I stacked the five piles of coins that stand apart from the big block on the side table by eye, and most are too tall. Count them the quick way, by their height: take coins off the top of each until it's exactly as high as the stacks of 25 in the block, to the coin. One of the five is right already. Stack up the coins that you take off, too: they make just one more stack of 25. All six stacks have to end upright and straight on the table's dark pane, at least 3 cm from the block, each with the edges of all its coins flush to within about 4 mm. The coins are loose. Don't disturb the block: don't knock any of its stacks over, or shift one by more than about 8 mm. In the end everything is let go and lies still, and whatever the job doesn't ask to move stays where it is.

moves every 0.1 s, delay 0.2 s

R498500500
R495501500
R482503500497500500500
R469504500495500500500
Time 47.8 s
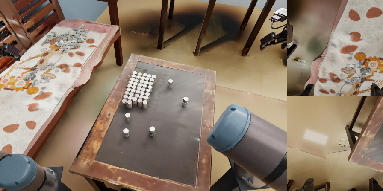C552 R635633415498589546400500496087 L366632398498588547400501494087

R447507500492500499500
R429510501490500499500
R413511501488500499500
R402513501486500499500
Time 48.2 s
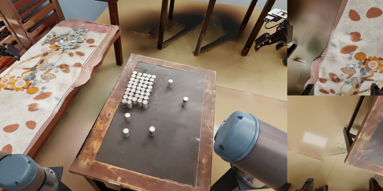C552 R626634415498591541400500496087 L366632398498588547400501494087

R395513501485500499500
R391514501485500499500
R389515500484500498500
R388515500484500498500
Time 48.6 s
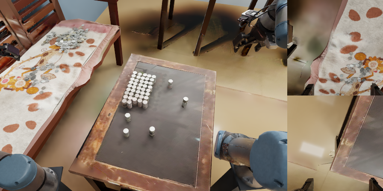C552 R603638416498595530400499496087 L366632398498588547400501494087

R388515499484500498500
R387515499484500498500
R389515499485500498500
R392515499485500499500
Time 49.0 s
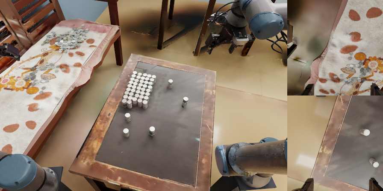C552 R580641417499598519400499496087 L366632398498588547400501494087

R405514499487500499500
R417512499488500499500
R439509499491500499500
R458506499494500500500
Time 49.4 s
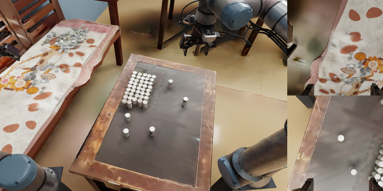C552 R552645417500600505400500496087 L366632398498588547400501494087

R475504499496500500500
R486502500
R492501500
R496500500
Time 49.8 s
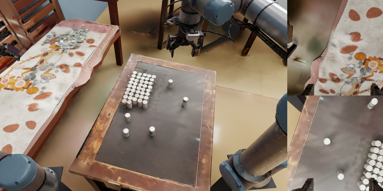C552 R543646417500600500400500497087 L366632398498588547400501494087

R497500500
hold
hold
hold
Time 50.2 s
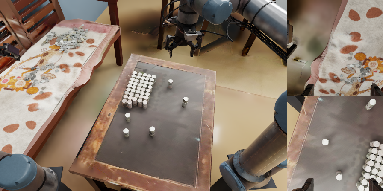C552 R542646417500600499400500497087 L366632398498588547400501494087

hold
hold
hold
R501502499501500500460
R502504499501500500460
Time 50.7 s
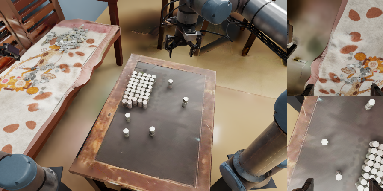C552 R541646417500600499400500496087 L366632398498588547400501494087

R505516494501500500460
R509526490
R514546483500500500466
R519562477500500500482
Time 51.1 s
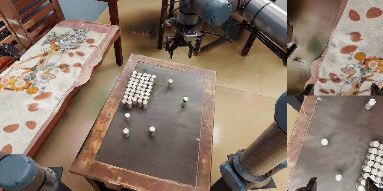C552 R542648416500600500400500496061 L366632398498588547400501494087

R524576472
R526586468
R527590466
R527591465
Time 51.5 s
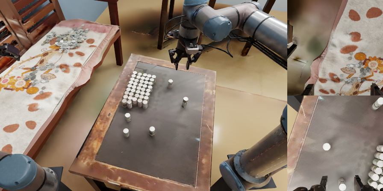C552 R546663411500600500400500497043 L366632398498588547400501494087

R525581468
R522570472
R516551479
R511535486
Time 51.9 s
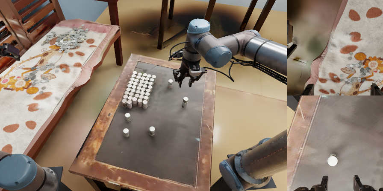C552 R552684403500600500400500497043 L366632398498588547400501494087

R507521492
R504512495
R503506498
R502503499
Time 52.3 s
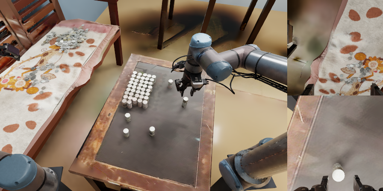C552 R554692400500600500400500497043 L366632398498588547400501494087

hold
hold
hold
hold
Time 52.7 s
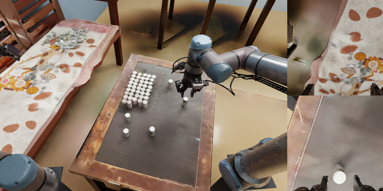C552 R555693400500600500400500496043 L366632398498588547400501494087

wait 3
R500505500
R500511500
R500519500
R500527499
R500528499
R500526499
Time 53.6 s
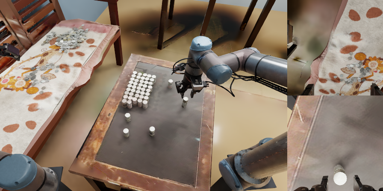C552 R555696400500600500400500496043 L366632398498588547400501494087

R500520500
R500515500
R500510500
R500506500
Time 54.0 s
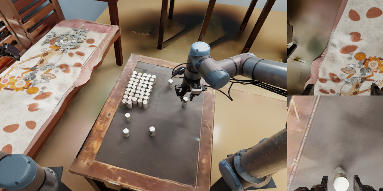C552 R555701399500600500400500496043 L366632398498588547400501494087

R500504500
R500502500
hold
hold
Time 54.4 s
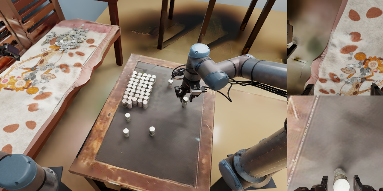C552 R555703400500600500400500496043 L366632398498588547400501494087

hold
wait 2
R500500500500500500460
R500500500500500500460
R500500500500500500460
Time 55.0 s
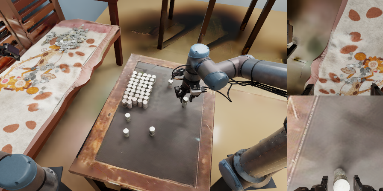C552 R555703399500600500400500496043 L366632398498588547400501494087

hold
R500500500500500500466
R500500500500500500475
R500497500500500500475
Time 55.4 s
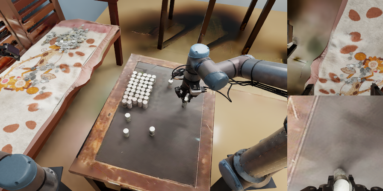C552 R555703399500600500400500496025 L366632398498588547400501494087

R500494499500500500475
R493484498
R487475496
R470474492
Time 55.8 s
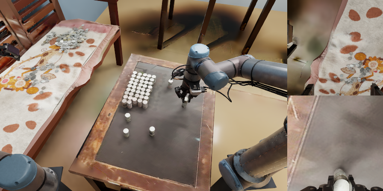C552 R555703399500600499400500496025 L366632398498588547400501494087

R455477487
R439484482
R428491478
R428503478
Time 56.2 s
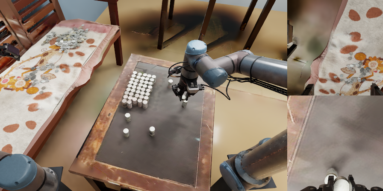C552 R549697398500600500400500497025 L366632398498588547400501494087

R432513479
R447526484
R461535489
R476532493
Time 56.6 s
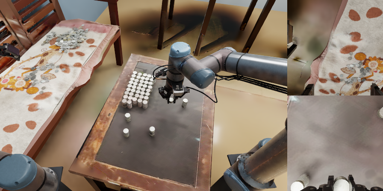C552 R532697393500600500400500496025 L366632398498588547400501494087

R486527496
R493519497
R496512498
R498507499
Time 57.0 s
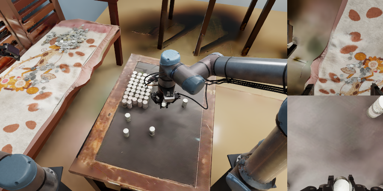C552 R525704391500600500400500496025 L366632398498588547400501494087

R499503499
R499502499
hold
hold
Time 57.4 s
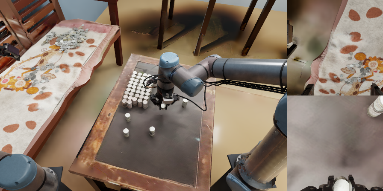C552 R525707391500600500400500497025 L366632398498588547400501494087

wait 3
R500503500
R500506500
R501511501
R501515501
R501516501
R500516501
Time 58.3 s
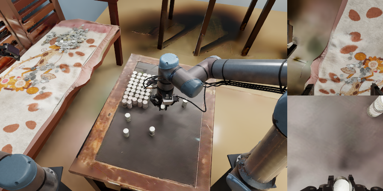C552 R524709391500600500400500496025 L366632398498588547400501494087

R500513501
R500511501
R501507500
R501505500
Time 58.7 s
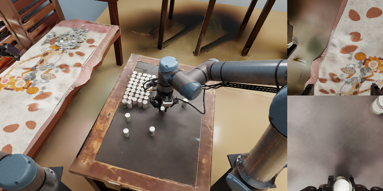C552 R524712391500600500400500497025 L366632398498588547400501494087

R501503500
hold
hold
hold
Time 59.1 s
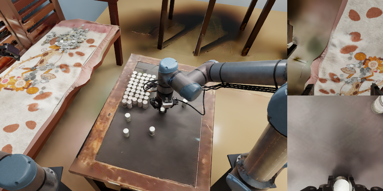C552 R524713391500600500400500497025 L366632398498588547400501494087

hold
R500500501500500500518
R500500501500500500518
R500500501500500500518
R500500500500500500518
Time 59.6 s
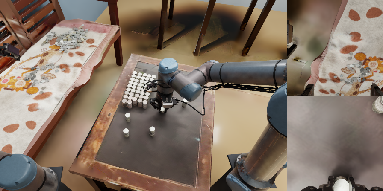C552 R524714391500600500400500496025 L366632398498588547400501494087

R500496500500500500518
R500492500
R499475498
R497459496
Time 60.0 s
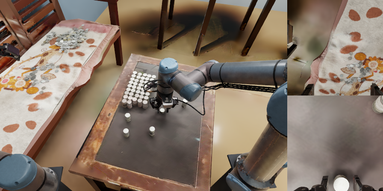C552 R525714391500600500400500496043 L366632398498588547400501494087

R493447484
R488441473
R480450454
R474462439
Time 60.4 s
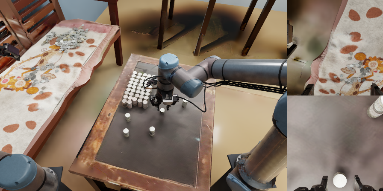C552 R524704389500600500400500496044 L366632398498588547400501494087

R469475427
R467485420
R470492426
R473495433
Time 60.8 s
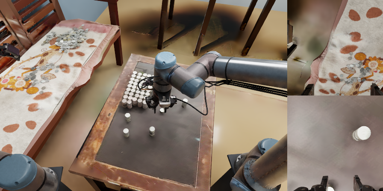C552 R518696377500600500400500496044 L366632398498588547400501494087

R480497451
R486498465
R492498479
R495498488
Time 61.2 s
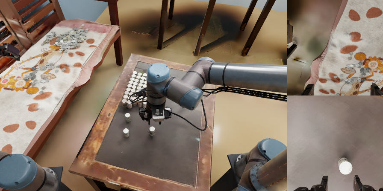C552 R511695360500600500400500496044 L366632398498588547400501494087

R497499494
R499499497
R499499498
hold
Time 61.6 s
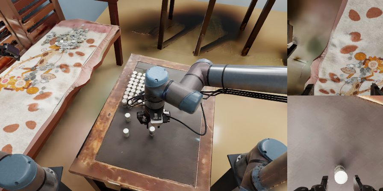C552 R510695358500600500400500496044 L366632398498588547400501494087

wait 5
R500504501
R500509501
R500516501
R500523501
R500524500
R500523500
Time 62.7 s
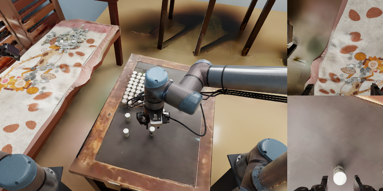C552 R509697358500600500400500497044 L366632398498588547400501494087

R501518500
R501514500
R501509500
R501506500
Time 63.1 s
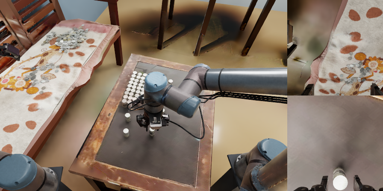C552 R509701358500600500400500497044 L366632398498588547400501494087

R501504500
R501503500
R501502500
hold
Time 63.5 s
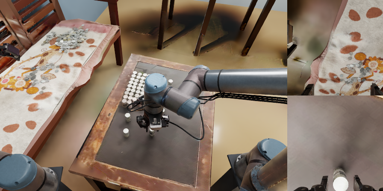C552 R509702358500600500400500497044 L366632398498588547400501494087

hold
hold
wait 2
R499500500500500500460
R499500500500500500460
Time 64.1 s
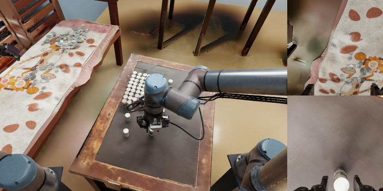C552 R509703358500600500400500496044 L366632398498588547400501494087

R499500500500500500460
hold
R499499500500500500466
R500499500500500500475
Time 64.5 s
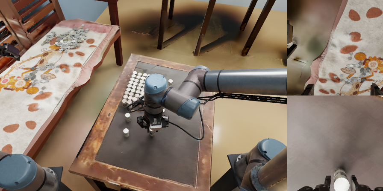C552 R509703358500600500400500496024 L366632398498588547400501494087

R500496500500500500475
R500494500500500500475
R503487505
R505480511
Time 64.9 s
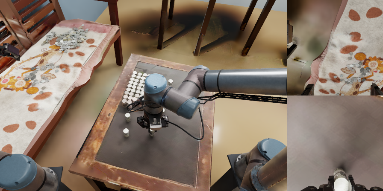C552 R509703358500600500400500496024 L366632398498588547400501494087

R512480527
R518483542
R525488560
R531493573
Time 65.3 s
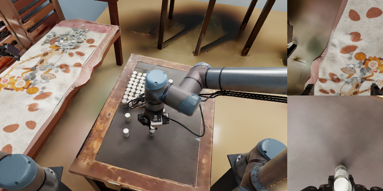C552 R510699360500600500400500496024 L366632398498588547400501494087

R533497578
R534500578
R529505564
R523510551
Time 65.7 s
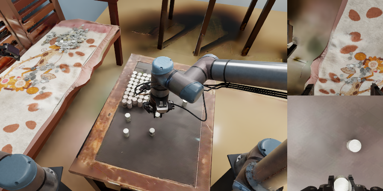C552 R518697378500600500400500496024 L366632398498588547400501494087

R516510534
R509510521
R505507512
R503505506
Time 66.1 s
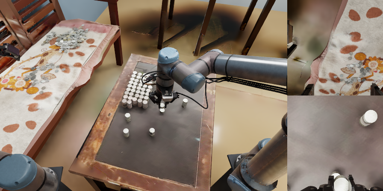C552 R523699390500600500400500496024 L366632398498588547400501494087

R502504503
R502502501
R502502500
R502501500
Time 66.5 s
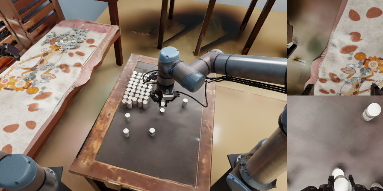C552 R524700391500600500400500496024 L366632398498588547400501494087

hold
hold
hold
hold
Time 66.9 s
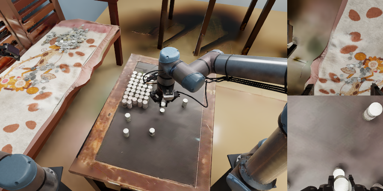C552 R524700391500600500400500496024 L366632398498588547400501494087

hold
R500504500
R500509500
R500516500
R501523500
R501525500
R501525500
R500521500
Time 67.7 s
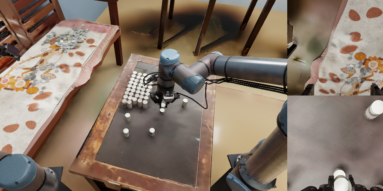C552 R524704391500600500400500496024 L366632398498588547400501494087

R500517500
R500512500
R500509500
R500506500
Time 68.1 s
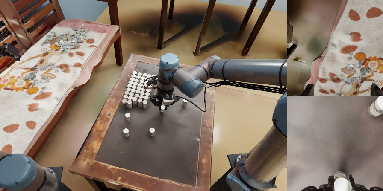C552 R525708391500600500400500496024 L366632398498588547400501494087

R500504500
R500503500
R500502500
hold
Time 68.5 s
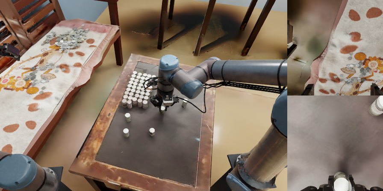C552 R525710391500600500400500496024 L366632398498588547400501494087

hold
hold
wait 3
R500499500500500500519
R500500500500500500519
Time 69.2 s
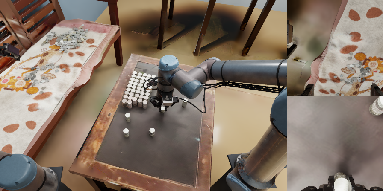C552 R525710391500600500400500496024 L366632398498588547400501494087

R500500500500500500519
R500500500500500500519
R500495500500500500518
R500491500
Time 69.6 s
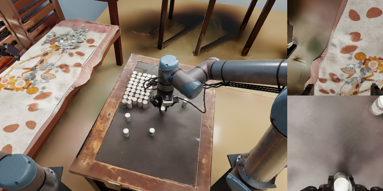C552 R525710391500600500400500496041 L366632398498588547400501494087

R505475501
R510460503
R526455508
R541454513
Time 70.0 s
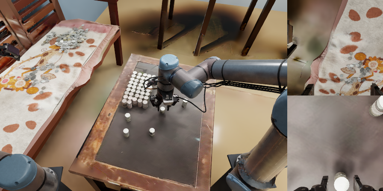C552 R525708391500600499400500496043 L366632398498588547400501494087

R559465519
R572477523
R573487522
R570494520
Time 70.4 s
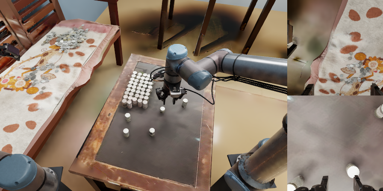C552 R536697395500600500400500496043 L366632398498588547400501494087

R553497515
R538499510
R523500506
R513500503
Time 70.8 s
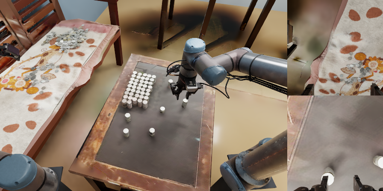C552 R551695399500600500400500496043 L366632398498588547400501494087

R507500501
R504500500
hold
hold
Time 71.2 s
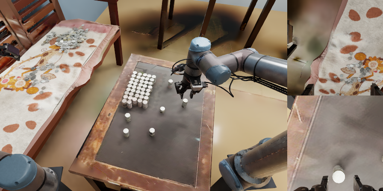C552 R554695400500600500400500496043 L366632398498588547400501494087

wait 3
R499504500
R499508500
R499515500
R499520500
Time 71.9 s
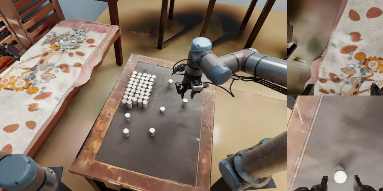C552 R555696399500600500400500496043 L366632398498588547400501494087

R499520500
R500519500
R500515500
R500511500
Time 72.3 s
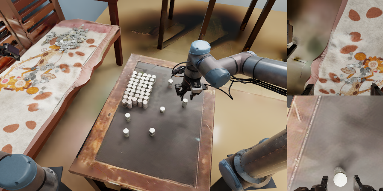C552 R555700399500600500400500496043 L366632398498588547400501494087

R500507500
R500505500
R500503501
hold
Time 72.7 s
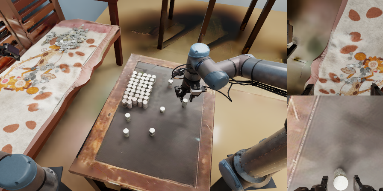C552 R555702399500600500400500496043 L366632398498588547400501494087

hold
hold
hold
hold
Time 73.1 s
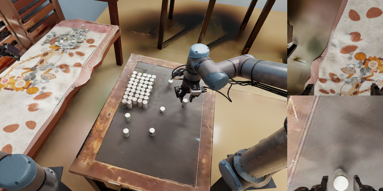C552 R555703399500600500400500496043 L366632398498588547400501494087

hold
R500499500500500500460
R500499500500500500460
R500499499500500500460
hold
R500499500500500500466
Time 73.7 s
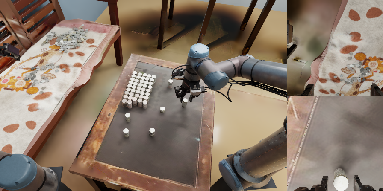C552 R555703399500600500400500496033 L366632398498588547400501494087

R499499500500500500476
R499496500500500500476
R499493500500500500476
R492486498
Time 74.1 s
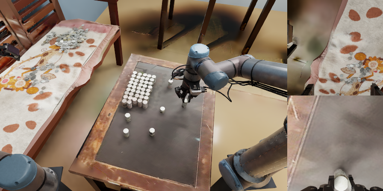C552 R555703399500600499400500496024 L366632398498588547400501494087

R486480496
R468482491
R452485486
R436491481
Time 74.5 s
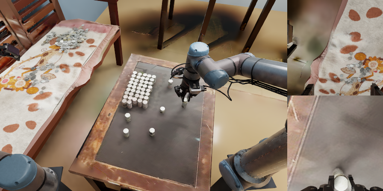C552 R553699399500600499400500496024 L366632398498588547400501494087

R425496477
R428501478
R434504479
R451506484
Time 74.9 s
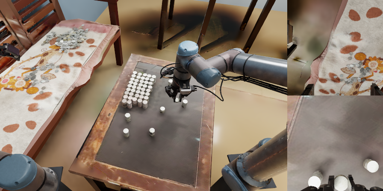C552 R540697395500600500400500496024 L366632398498588547400501494087

R466506489
R479505494
R488503497
R494502499
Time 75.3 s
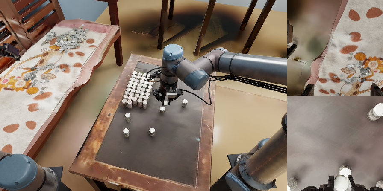C552 R526698391500600499400500496024 L366632398498588547400501494087

R497501499
R498501500
R498501500
hold
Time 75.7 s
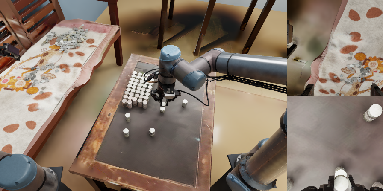C552 R525698391500600499400500496024 L366632398498588547400501494087

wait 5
R501504500
R500508500
R500514500
R501520499
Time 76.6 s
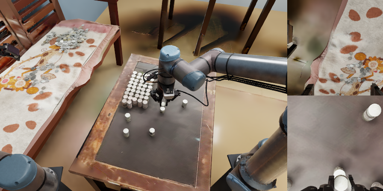C552 R524699391500600500400500497024 L366632398498588547400501494087

R501521499
R501521499
R501517499
R501514499
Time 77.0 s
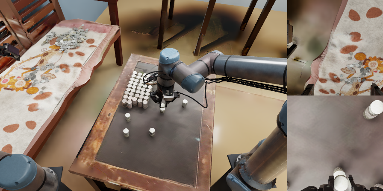C552 R524703391500600500400500497024 L366632398498588547400501494087

R501510499
R501507499
R501505499
R501503499
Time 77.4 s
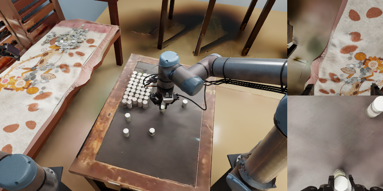C552 R524706391500600500400500497024 L366632398498588547400501494087

R501502499
hold
hold
hold
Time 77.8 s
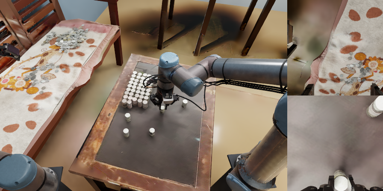C552 R524707391500600500400500497024 L366632398498588547400501494087

hold
R500499500500500500520
R500499500500500500520
R500499500500500500520
R500499500500500500520
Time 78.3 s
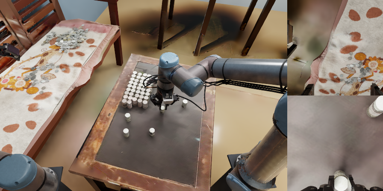C552 R524707391500600499400500497024 L366632398498588547400501494087

R500495500501500500519
R500491501
R502479508
R503467514
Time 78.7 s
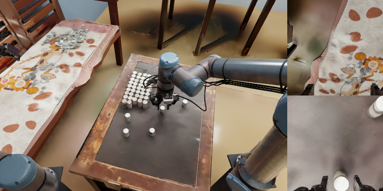C552 R525707391500600499400500496043 L366632398498588547400501494087

R509465532
R514467548
R521476568
R526484583
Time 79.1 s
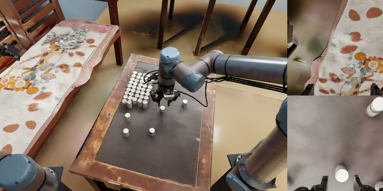C552 R526700395500600500400500496043 L366632398498588547400501494087

R529492592
R530496596
R528499587
R524500577
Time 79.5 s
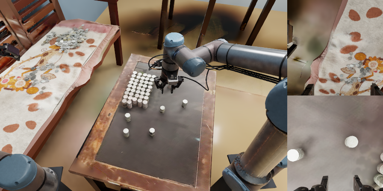C552 R532696414500600500400500496043 L366632398498588547400501494087

R518501556
R513501539
R508501524
R505501514
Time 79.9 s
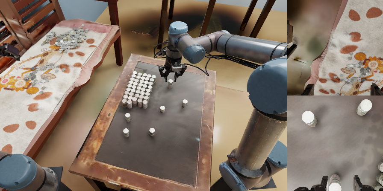C552 R538695431500600500400500497043 L366632398498588547400501494087

R502501507
R501501504
R501501502
R500500502
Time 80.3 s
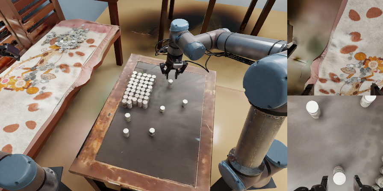C552 R539696434500600500400500496043 L366632398498588547400501494087

hold
hold
hold
hold
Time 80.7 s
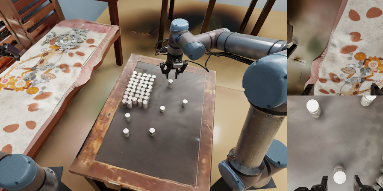C552 R539696435500600500400500496043 L366632398498588547400501494087

hold
R500504499
R500508499
R500515499
R501521499
R501521499
R500520500
R500515500
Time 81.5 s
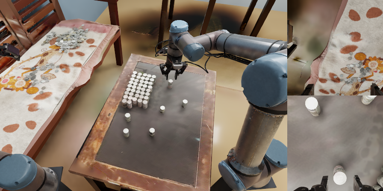C552 R539698435500600500400500496043 L366632398498588547400501494087

R500511500
R500508499
R501505499
R501503499
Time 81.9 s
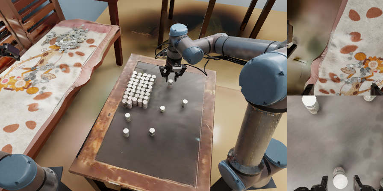C552 R539702435500600500400500496043 L366632398498588547400501494087

R501502499
hold
hold
hold
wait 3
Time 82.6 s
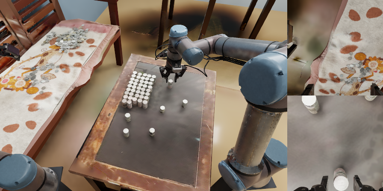C552 R539703435500600500400500497043 L366632398498588547400501494087

R499500500500500500460
R499500500500500500460
R499500500500500500460
hold
R499500500500500500466
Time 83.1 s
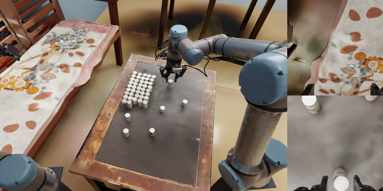C552 R539703435500600500400500496039 L366632398498588547400501494087

R499500500500500500476
R500496500500500500476
R500493500500500500476
R498486494
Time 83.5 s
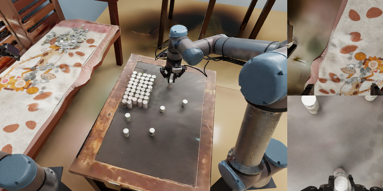C552 R539703435500600500400500496024 L366632398498588547400501494087

R496479488
R491479470
R486482454
R480487433
R476493416
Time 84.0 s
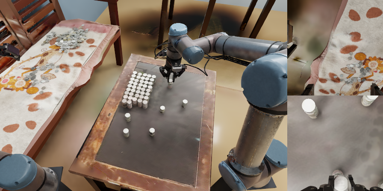C552 R537699431500600500400500497024 L366632398498588547400501494087

R473496407
R472498403
R475499413
R479499423
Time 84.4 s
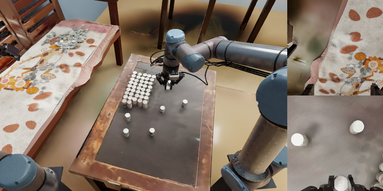C552 R531697411500600500400500496024 L366632398498588547400501494087

R485499444
R490500461
R494500476
R497500487
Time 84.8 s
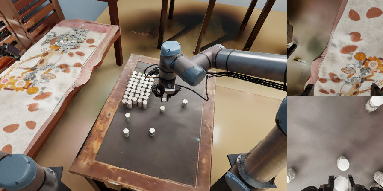C552 R525697394500600500400500496024 L366632398498588547400501494087

R499499493
R500499497
R500499498
hold
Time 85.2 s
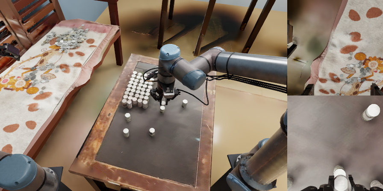C552 R524697391500600500400500496024 L366632398498588547400501494087

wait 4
R500504501
R500508501
R500514501
R500520501
R500521501
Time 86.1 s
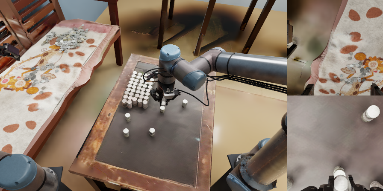C552 R524697391500600500400500496024 L366632398498588547400501494087

R500521501
R501517501
R501514501
R501510501
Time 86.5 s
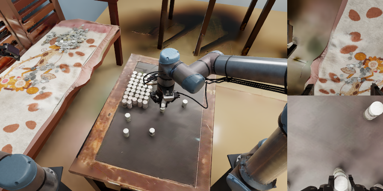C552 R524702391500600500400500497024 L366632398498588547400501494087

R500508500
R500505500
R500504500
R500502500
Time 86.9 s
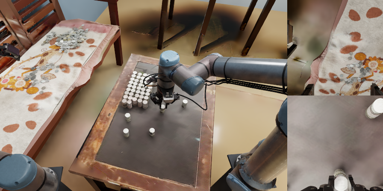C552 R524704391500600500400500497024 L366632398498588547400501494087

hold
hold
hold
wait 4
R500500501500500500520
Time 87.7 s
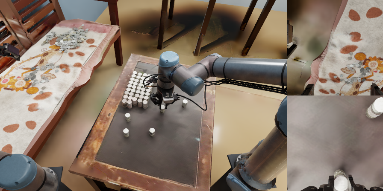C552 R524705391500600500400500497024 L366632398498588547400501494087

R500500501500500500520
R500500501500500500520
R500500500500500500520
R500496500500500500519
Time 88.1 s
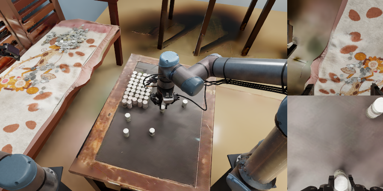C552 R524705391500600500400500496024 L366632398498588547400501494087

R500492500
R494481498
R487470497
R469470491
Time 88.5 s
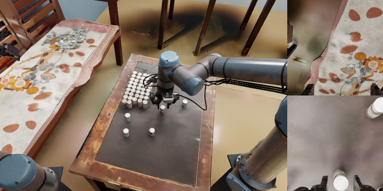C552 R524705391500600500400500496043 L366632398498588547400501494087

R453472486
R433481480
R418489475
R408494472
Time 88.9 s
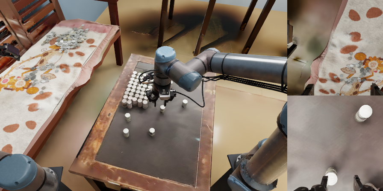C552 R518698390500600500400500496043 L366632398498588547400501494087

R404497470
R413499472
R423500475
R444501481
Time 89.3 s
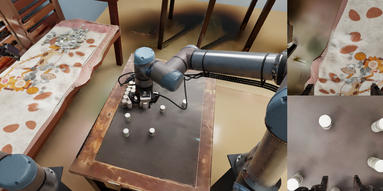C552 R498696385500600500400500496043 L366632398498588547400501494087

R461501487
R477501491
R487500495
R494500497
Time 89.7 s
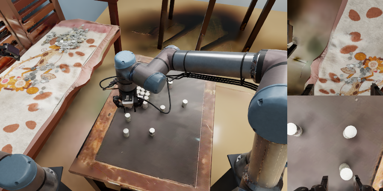C552 R482696380500600500400500496043 L366632398498588547400501494087

R497500498
R499500498
hold
hold
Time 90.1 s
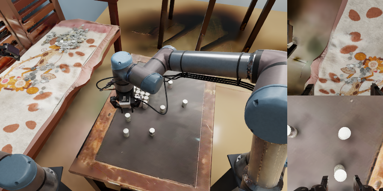C552 R480696379500600500400500496043 L366632398498588547400501494087

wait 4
R500505501
R500509501
R500516501
R500522500
R500522500
R500521500
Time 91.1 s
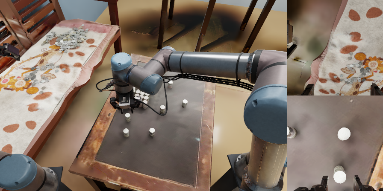C552 R480698379500600500400500497043 L366632398498588547400501494087

R500516500
R500512500
R500508500
R500505500
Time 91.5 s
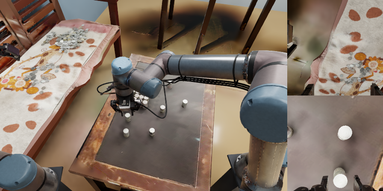C552 R480702379500600500400500497043 L366632398498588547400501494087

R500503500
hold
hold
hold
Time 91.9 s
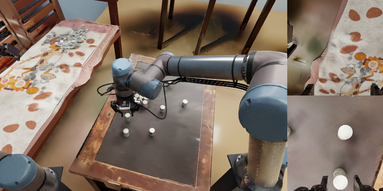C552 R480703379500600500400500497043 L366632398498588547400501494087

hold
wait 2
R500500500500500500460
R500500500500500500460
R500500500500500500460
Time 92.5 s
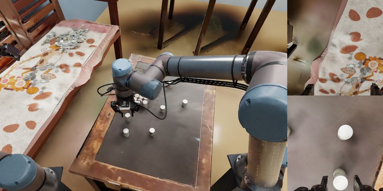C552 R480704379500600500400500497043 L366632398498588547400501494087

hold
R500500500500500500466
R501500500500500500482
R501496500
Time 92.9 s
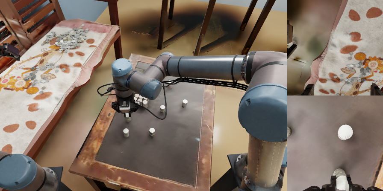C552 R480704379500600500400500497010 L366632398498588547400501494087

R501493500
R507483502
R514473504
R531472510
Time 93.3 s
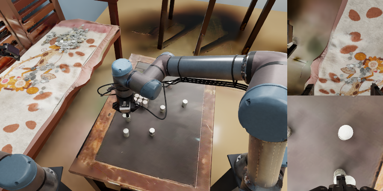C552 R480703379501600500400501497000 L366632398498588547400501494087

R547475515
R568483521
R583490525
R592494527
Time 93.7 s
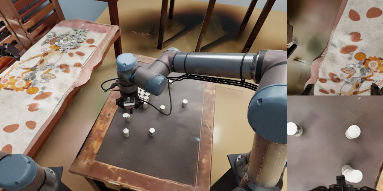C552 R488697381500600500400500497000 L366632398498588547400501494087

R595497528
R586498524
R576499521
R555499515
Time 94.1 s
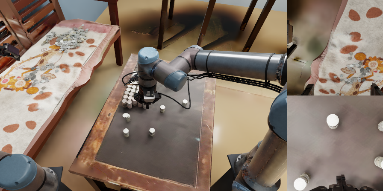C552 R510696387500600500400500497000 L366632398498588547400501494087

R538499511
R523499507
R513498504
R507498502
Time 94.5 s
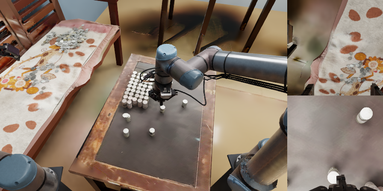C552 R523696390500600500400500497000 L366632398498588547400501494087

R503498501
R501499501
hold
hold
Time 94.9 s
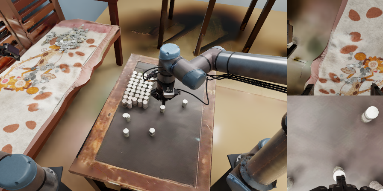C552 R524696391500600500400500497000 L366632398498588547400501494087

R499499500500500500540
R497499500500500500540
R486499496500500500540
R476499493500500500540
R457500488500500500540
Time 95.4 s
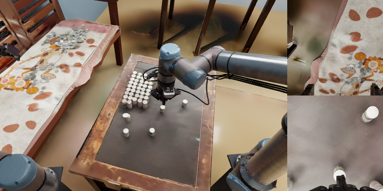C552 R524696391500600500400500496009 L366632398498588547400501494087

R442501483500500500535
R426501479500500500521
R415501475500500500521
R411501473500500500516
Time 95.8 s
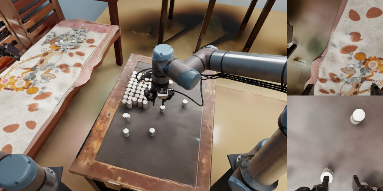C552 R516695389500600500400500496042 L366632398498588547400501494087

R411501473499500500505
R422501476
R433501479
R451502484
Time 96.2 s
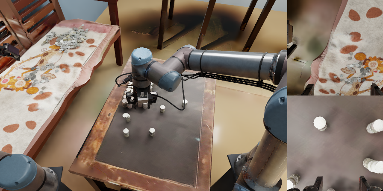C552 R493695383500600500400500496061 L366632398498588547400501494087

R467502489
R480502493
R489501495
R494501497
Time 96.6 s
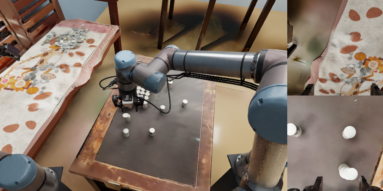C552 R482695380500600500400500496061 L366632398498588547400501494087

R496501498
R498501498
R498501499
R499501499
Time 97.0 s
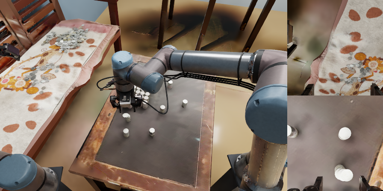C552 R480695379500600500400500496061 L366632398498588547400501494087

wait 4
R500506500
R500511500
R500520500
R501527500
R501529500
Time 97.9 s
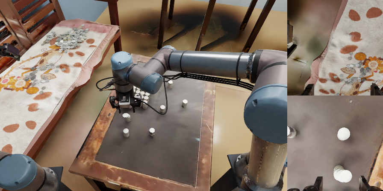C552 R480697379500600499400500496061 L366632398498588547400501494087

R501528500
R501523500
R501519500
R500513500
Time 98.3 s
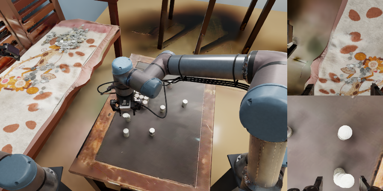C552 R480704379500600499400500496061 L366632398498588547400501494087

R500509500
R500506500
R501504500
R501503500
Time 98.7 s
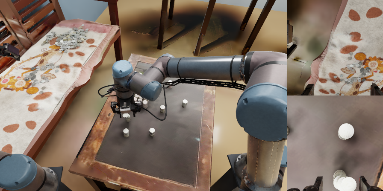C552 R480706379500600499400500496061 L366632398498588547400501494087

hold
hold
hold
hold
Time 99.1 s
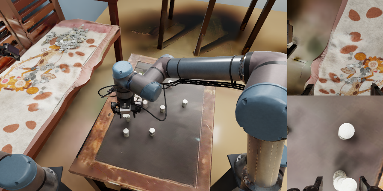C552 R480707379500600499400500496061 L366632398498588547400501494087

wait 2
R500499500501500500460
R500499500501500500460
R500499500500500500460
hold
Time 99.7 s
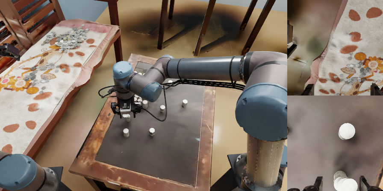C552 R480707379500600500400500496061 L366632398498588547400501494087

R500499499500500500460
R500499499500500500465
R500499500500500500475
R500499500500500500475
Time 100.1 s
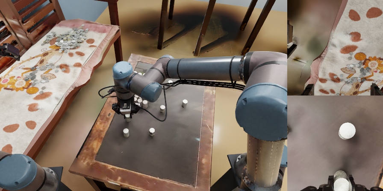C552 R480707379500600500400500496025 L366632398498588547400501494087

R499499500500500500475
hold
R499499500500500500519
R499499500500500500519
R500500500500500500519
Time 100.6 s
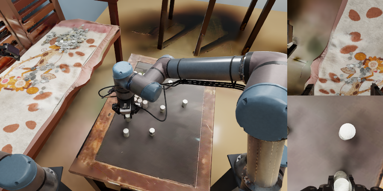C552 R480707379500600500400500496025 L366632398498588547400501494087

R500500500500500500519
R500499500500500500518
R500497500
R500493500
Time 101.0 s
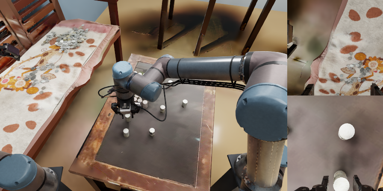C552 R480707379500600500400500496044 L366632398498588547400501494087

R500490500
R500490500
R500491500
R500494500
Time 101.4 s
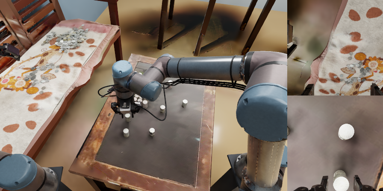C552 R480705379500600500400500496044 L366632398498588547400501494087

R500496500
R500498500
hold
hold
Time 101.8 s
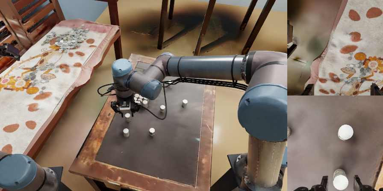C552 R480704379500600500400500496044 L366632398498588547400501494087

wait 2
R500500500500500500460
R500500500500500500460
R500500500500500500460
hold
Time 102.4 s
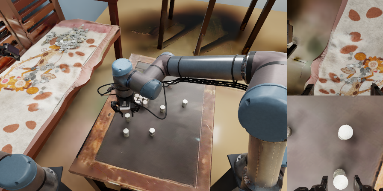C552 R480704379500600500400500496044 L366632398498588547400501494087

R500500500500500500466
R500501500500500500482
R500500500
R500499500
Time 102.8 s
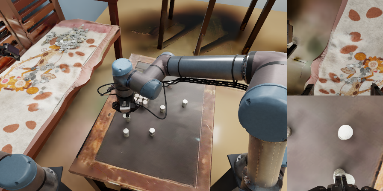C552 R480704379500600500400500496003 L366632398498588547400501494087

R500493500
R500488500
R500483500
R500479500
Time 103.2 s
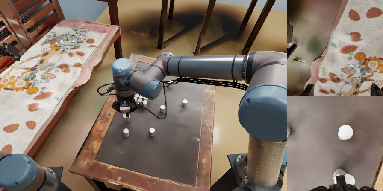C552 R480703379500600500400500496000 L366632398498588547400501494087

R500481500
R500483500
R500488500
R500492500
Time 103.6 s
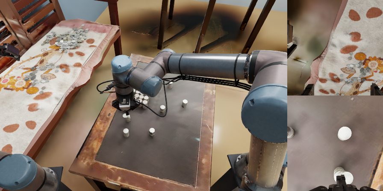C552 R480699379500600500400500496000 L366632398498588547400501494087

R500495500
R500497500
hold
hold
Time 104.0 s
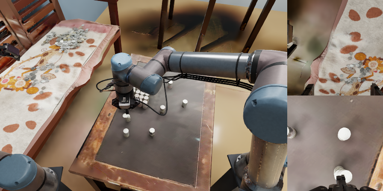C552 R480697379500600500400500496000 L366632398498588547400501494087

hold
hold
hold
R498501500500500500540
R496501500500500500540
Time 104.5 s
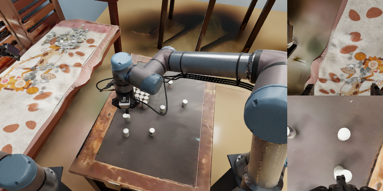C552 R480697379500600500400500496000 L366632398498588547400501494087

R495504499500500500540
R495508499500500500540
R493514499500500500534
R492518498500500500518
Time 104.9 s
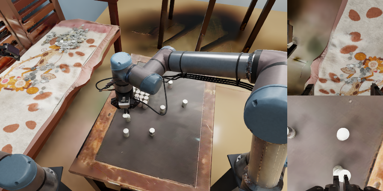C552 R479697379500600500400500496026 L366632398498588547400501494087

R493520498
R495520498
R498518499
R499515499
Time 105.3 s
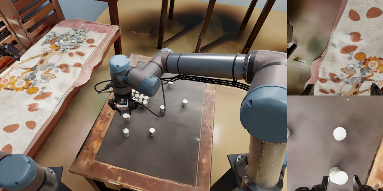C552 R477700379499600500400499496044 L366632398498588547400501494087

R500511500
R500509500
R501506500
R501505499
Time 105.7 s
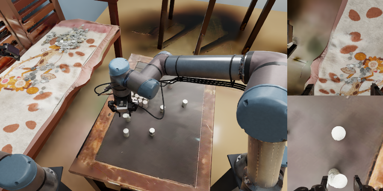C552 R477703379499600500400499496044 L366632398498588547400501494087

R501504499
R501504499
R501503500
R500502500
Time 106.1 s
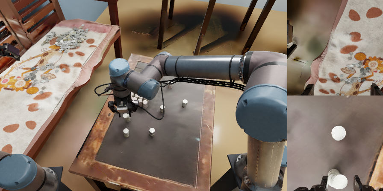C552 R477703379499600500400499496044 L366632398498588547400501494087

R500501500
hold
hold
hold
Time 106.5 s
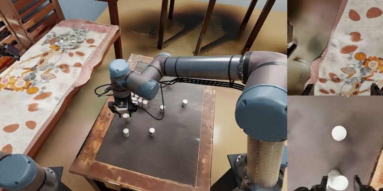C552 R477704379500600500400500496044 L366632398498588547400501494087

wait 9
R500499500500500500480
R500499500500500500480
R500499500500500500480
hold
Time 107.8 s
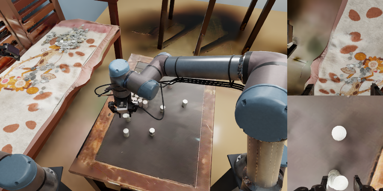C552 R477704379500600500400500496044 L366632398498588547400501494087

R500500500500500500489
hold
hold
hold
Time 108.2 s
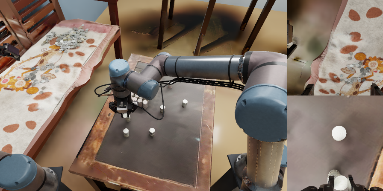C552 R477704379500600500400500496024 L366632398498588547400501494087

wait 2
R500496500
R501493500
R508483502
R515475504
R535476510
R552480516
R573488521
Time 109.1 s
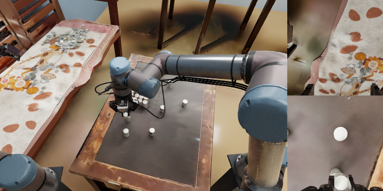C552 R479699379500600500400500496024 L366632398498588547400501494087

R589494525
R597497527
R601500528
R592501525
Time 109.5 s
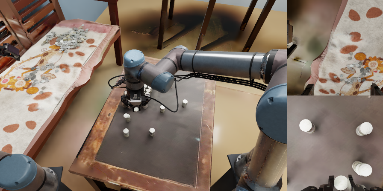C552 R497696384500600500400500496024 L366632398498588547400501494087

R581501522
R560501515
R541501510
R525501506
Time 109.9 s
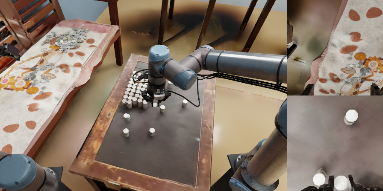C552 R518696390500600500400500496024 L366632398498588547400501494087

R514501503
R507501502
R504501501
R502501501
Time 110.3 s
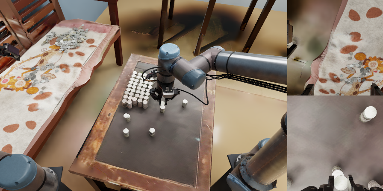C552 R524696391500600500400500496024 L366632398498588547400501494087

R501501500
hold
hold
hold
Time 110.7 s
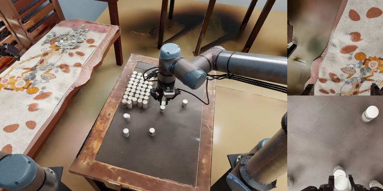C552 R524696391500600500400500496024 L366632398498588547400501494087

hold
R500504500
R500508500
R500514500
R500519500
R500520500
R500519500
R500516500
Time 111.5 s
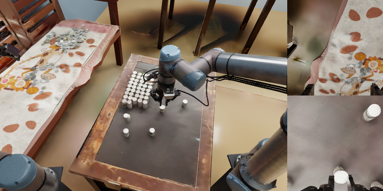C552 R524699391500600500400500496024 L366632398498588547400501494087

R500513500
R500510500
R500507500
R500505500
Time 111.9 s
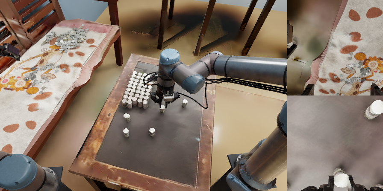C552 R524703391500600500400500496024 L366632398498588547400501494087

R500503500
R500502500
hold
hold
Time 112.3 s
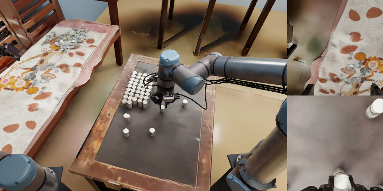C552 R524704391500600500400500496024 L366632398498588547400501494087

hold
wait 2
R500499500500500500530
R500499500500500500530
R500499500500500500530
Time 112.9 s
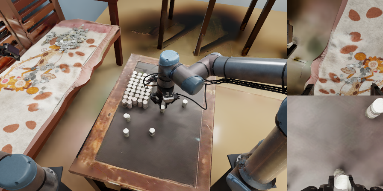C552 R524704391500600500400500496024 L366632398498588547400501494087

R500500500500500500530
R500496500500500500521
R499493500500500500505
R492485498
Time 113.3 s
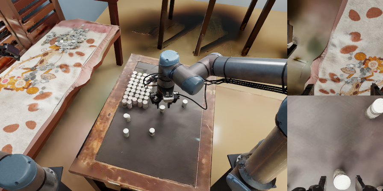C552 R525704391500600500400500496053 L366632398498588547400501494087

R484476496
R466477490
R450480485
R430487479
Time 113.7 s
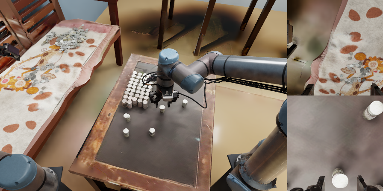C552 R522700391500600500400500496054 L366632398498588547400501494087

R416493475
R408496472
R405499471
R415500474
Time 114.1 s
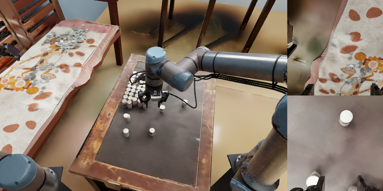C552 R506697386500600500400500496054 L366632398498588547400501494087

R426501477
R446502482
R462502487
R477501492
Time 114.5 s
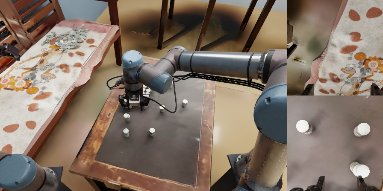C552 R486697381500600500400500496054 L366632398498588547400501494087

R487501495
R493501498
R496501499
R498500499
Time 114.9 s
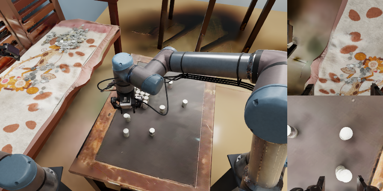C552 R481697379500600500400500496054 L366632398498588547400501494087

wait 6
R500506500
R500511500
R500518500
R500525500
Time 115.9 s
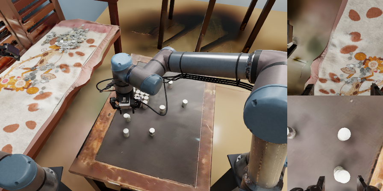C552 R480697379500600500400500496054 L366632398498588547400501494087

R500526500
R500525500
R501521500
R501517500
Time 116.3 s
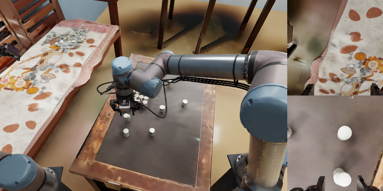C552 R480703379500600500400500496054 L366632398498588547400501494087

R501512500
R501509500
R501506500
R501504500
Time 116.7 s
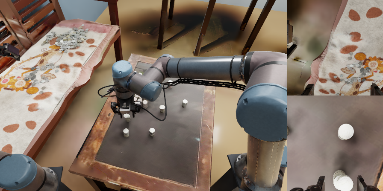C552 R480707379500600500400500496054 L366632398498588547400501494087

R501502500
hold
hold
hold
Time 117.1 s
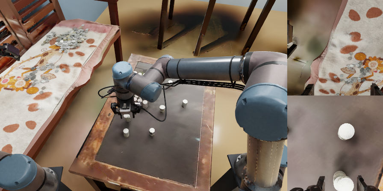C552 R480708379500600500400500496054 L366632398498588547400501494087

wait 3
R500500500500500500460
R499500500500500500460
R499500500500500500460
hold
R500500500500500500460
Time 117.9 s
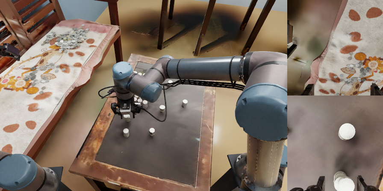C552 R480708379500600500400500496044 L366632398498588547400501494087

R500500500500500500472
R500500500500500500475
R500500500500500500475
R500500500500500500475
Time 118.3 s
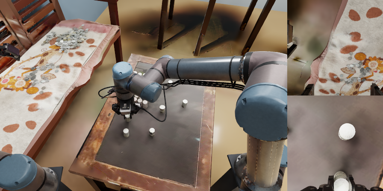C552 R480708379500600500400500496025 L366632398498588547400501494087

hold
R500500500500500500523
R500500500500500500523
R500500500500500500523
R500500500500500500523
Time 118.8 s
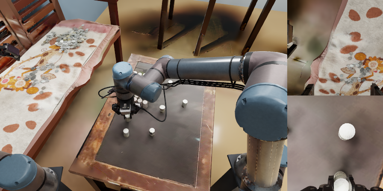C552 R480708379500600500400500496025 L366632398498588547400501494087

R500496500500500500522
R500493500500500500505
R502482501
R503471501
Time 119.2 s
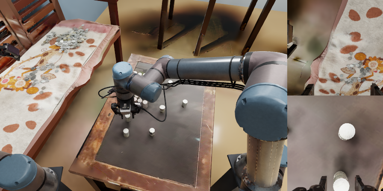C552 R480708379500600500400500496048 L366632398498588547400501494087

R514466504
R524466507
R543474513
R559482517
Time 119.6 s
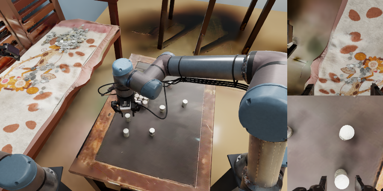C552 R481703379500600500400500496048 L366632398498588547400501494087

R575490521
R585495524
R588498525
R589499525
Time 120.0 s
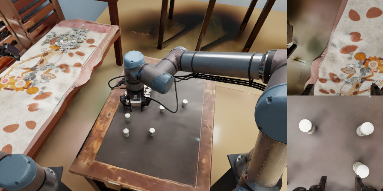C552 R494697383500600500400500496048 L366632398498588547400501494087

R578500521
R567500518
R548501513
R533501508
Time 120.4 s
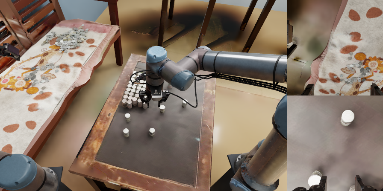C552 R514697389500600499400500496048 L366632398498588547400501494087

R520500505
R511500502
R506500501
R503500500
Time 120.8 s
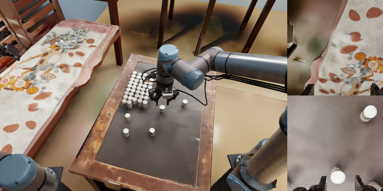C552 R524697391500600499400500496048 L366632398498588547400501494087

hold
hold
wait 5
R500505501
R500510501
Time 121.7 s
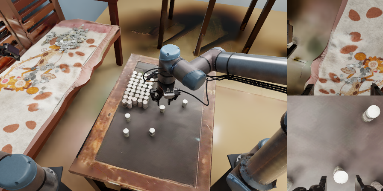C552 R524697391500600500400500496048 L366632398498588547400501494087

R500517501
R500524500
R500525500
R500525500
R500521500
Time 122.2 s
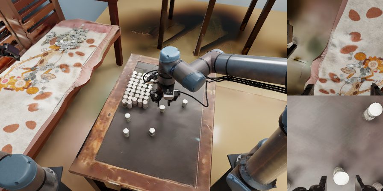C552 R524701391500600500400500496048 L366632398498588547400501494087

R500517500
R500512500
R500509500
R500506500
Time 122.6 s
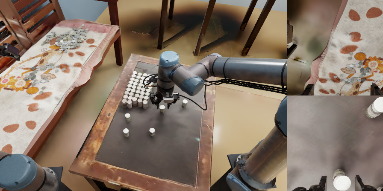C552 R524705391500600500400500496048 L366632398498588547400501494087

R500504499
R500503499
R500502499
hold
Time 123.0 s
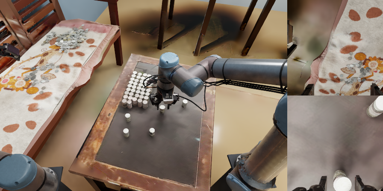C552 R524707391500600500400500496048 L366632398498588547400501494087

hold
hold
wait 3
R500499500500500500460
R500499500500500500460
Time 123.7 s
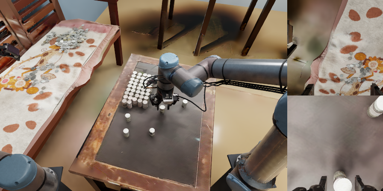C552 R524707391500600500400500496048 L366632398498588547400501494087

R500499501500500500460
R500499501
R500499501500500500462
R500499501500500500475
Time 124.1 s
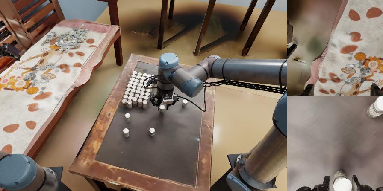C552 R525707391500600499400500496024 L366632398498588547400501494087

R500499501500500500475
R500500501500500500475
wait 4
R500501499500500500519
R500500499500500500519
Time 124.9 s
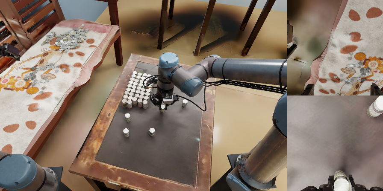C552 R525707391500600499400500496024 L366632398498588547400501494087

R500500499500500500519
R500500499500500500519
R500499499500500500518
R500497499
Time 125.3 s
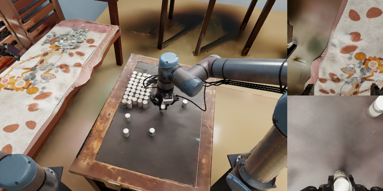C552 R524707391500600500400500496041 L366632398498588547400501494087

R500487499
R500477500
R501459501
R501444503
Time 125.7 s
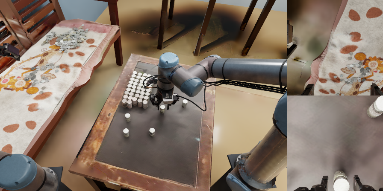C552 R525706391500600499400500496043 L366632398498588547400501494087

R506431510
R510423516
R517418527
R522415536
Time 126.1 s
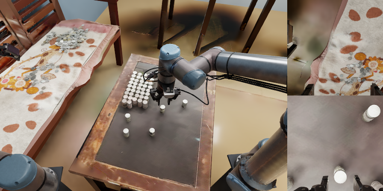C552 R525695392500600499400500496043 L366632398498588547400501494087

R527414544
R531414549
R533415551
R533417551
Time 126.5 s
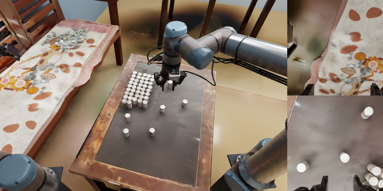C552 R530673401500600499400500496043 L366632398498588547400501494087

R530427545
R526437540
R520455529
R514468520
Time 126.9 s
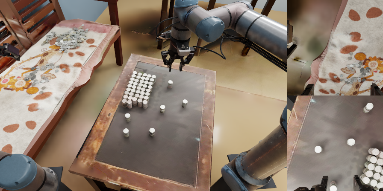C552 R537656411500600500400500496043 L366632398498588547400501494087

R509481512
R505489507
R503495504
R502497502
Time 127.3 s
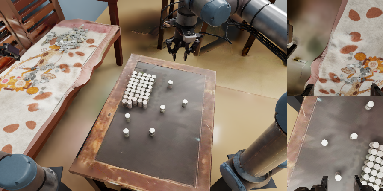C552 R541647416500600500400500496043 L366632398498588547400501494087

R501499502
hold
hold
hold
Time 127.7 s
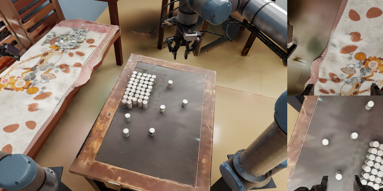C552 R541646417500600500400500496043 L366632398498588547400501494087

hold
hold
hold
hold
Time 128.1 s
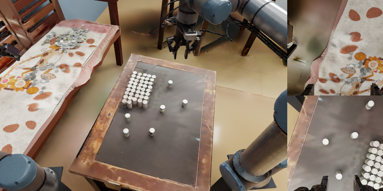C552 R541646417500600499400500496043 L366632398498588547400501494087

hold
hold
hold
hold
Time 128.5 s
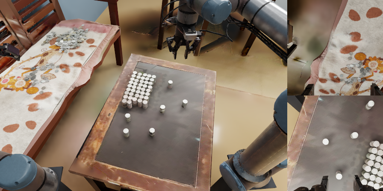C552 R541646417500600499400500496043 L366632398498588547400501494087

hold
hold
hold
hold
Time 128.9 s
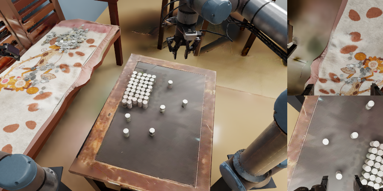C552 R541646417500600499400500496043 L366632398498588547400501494087

done
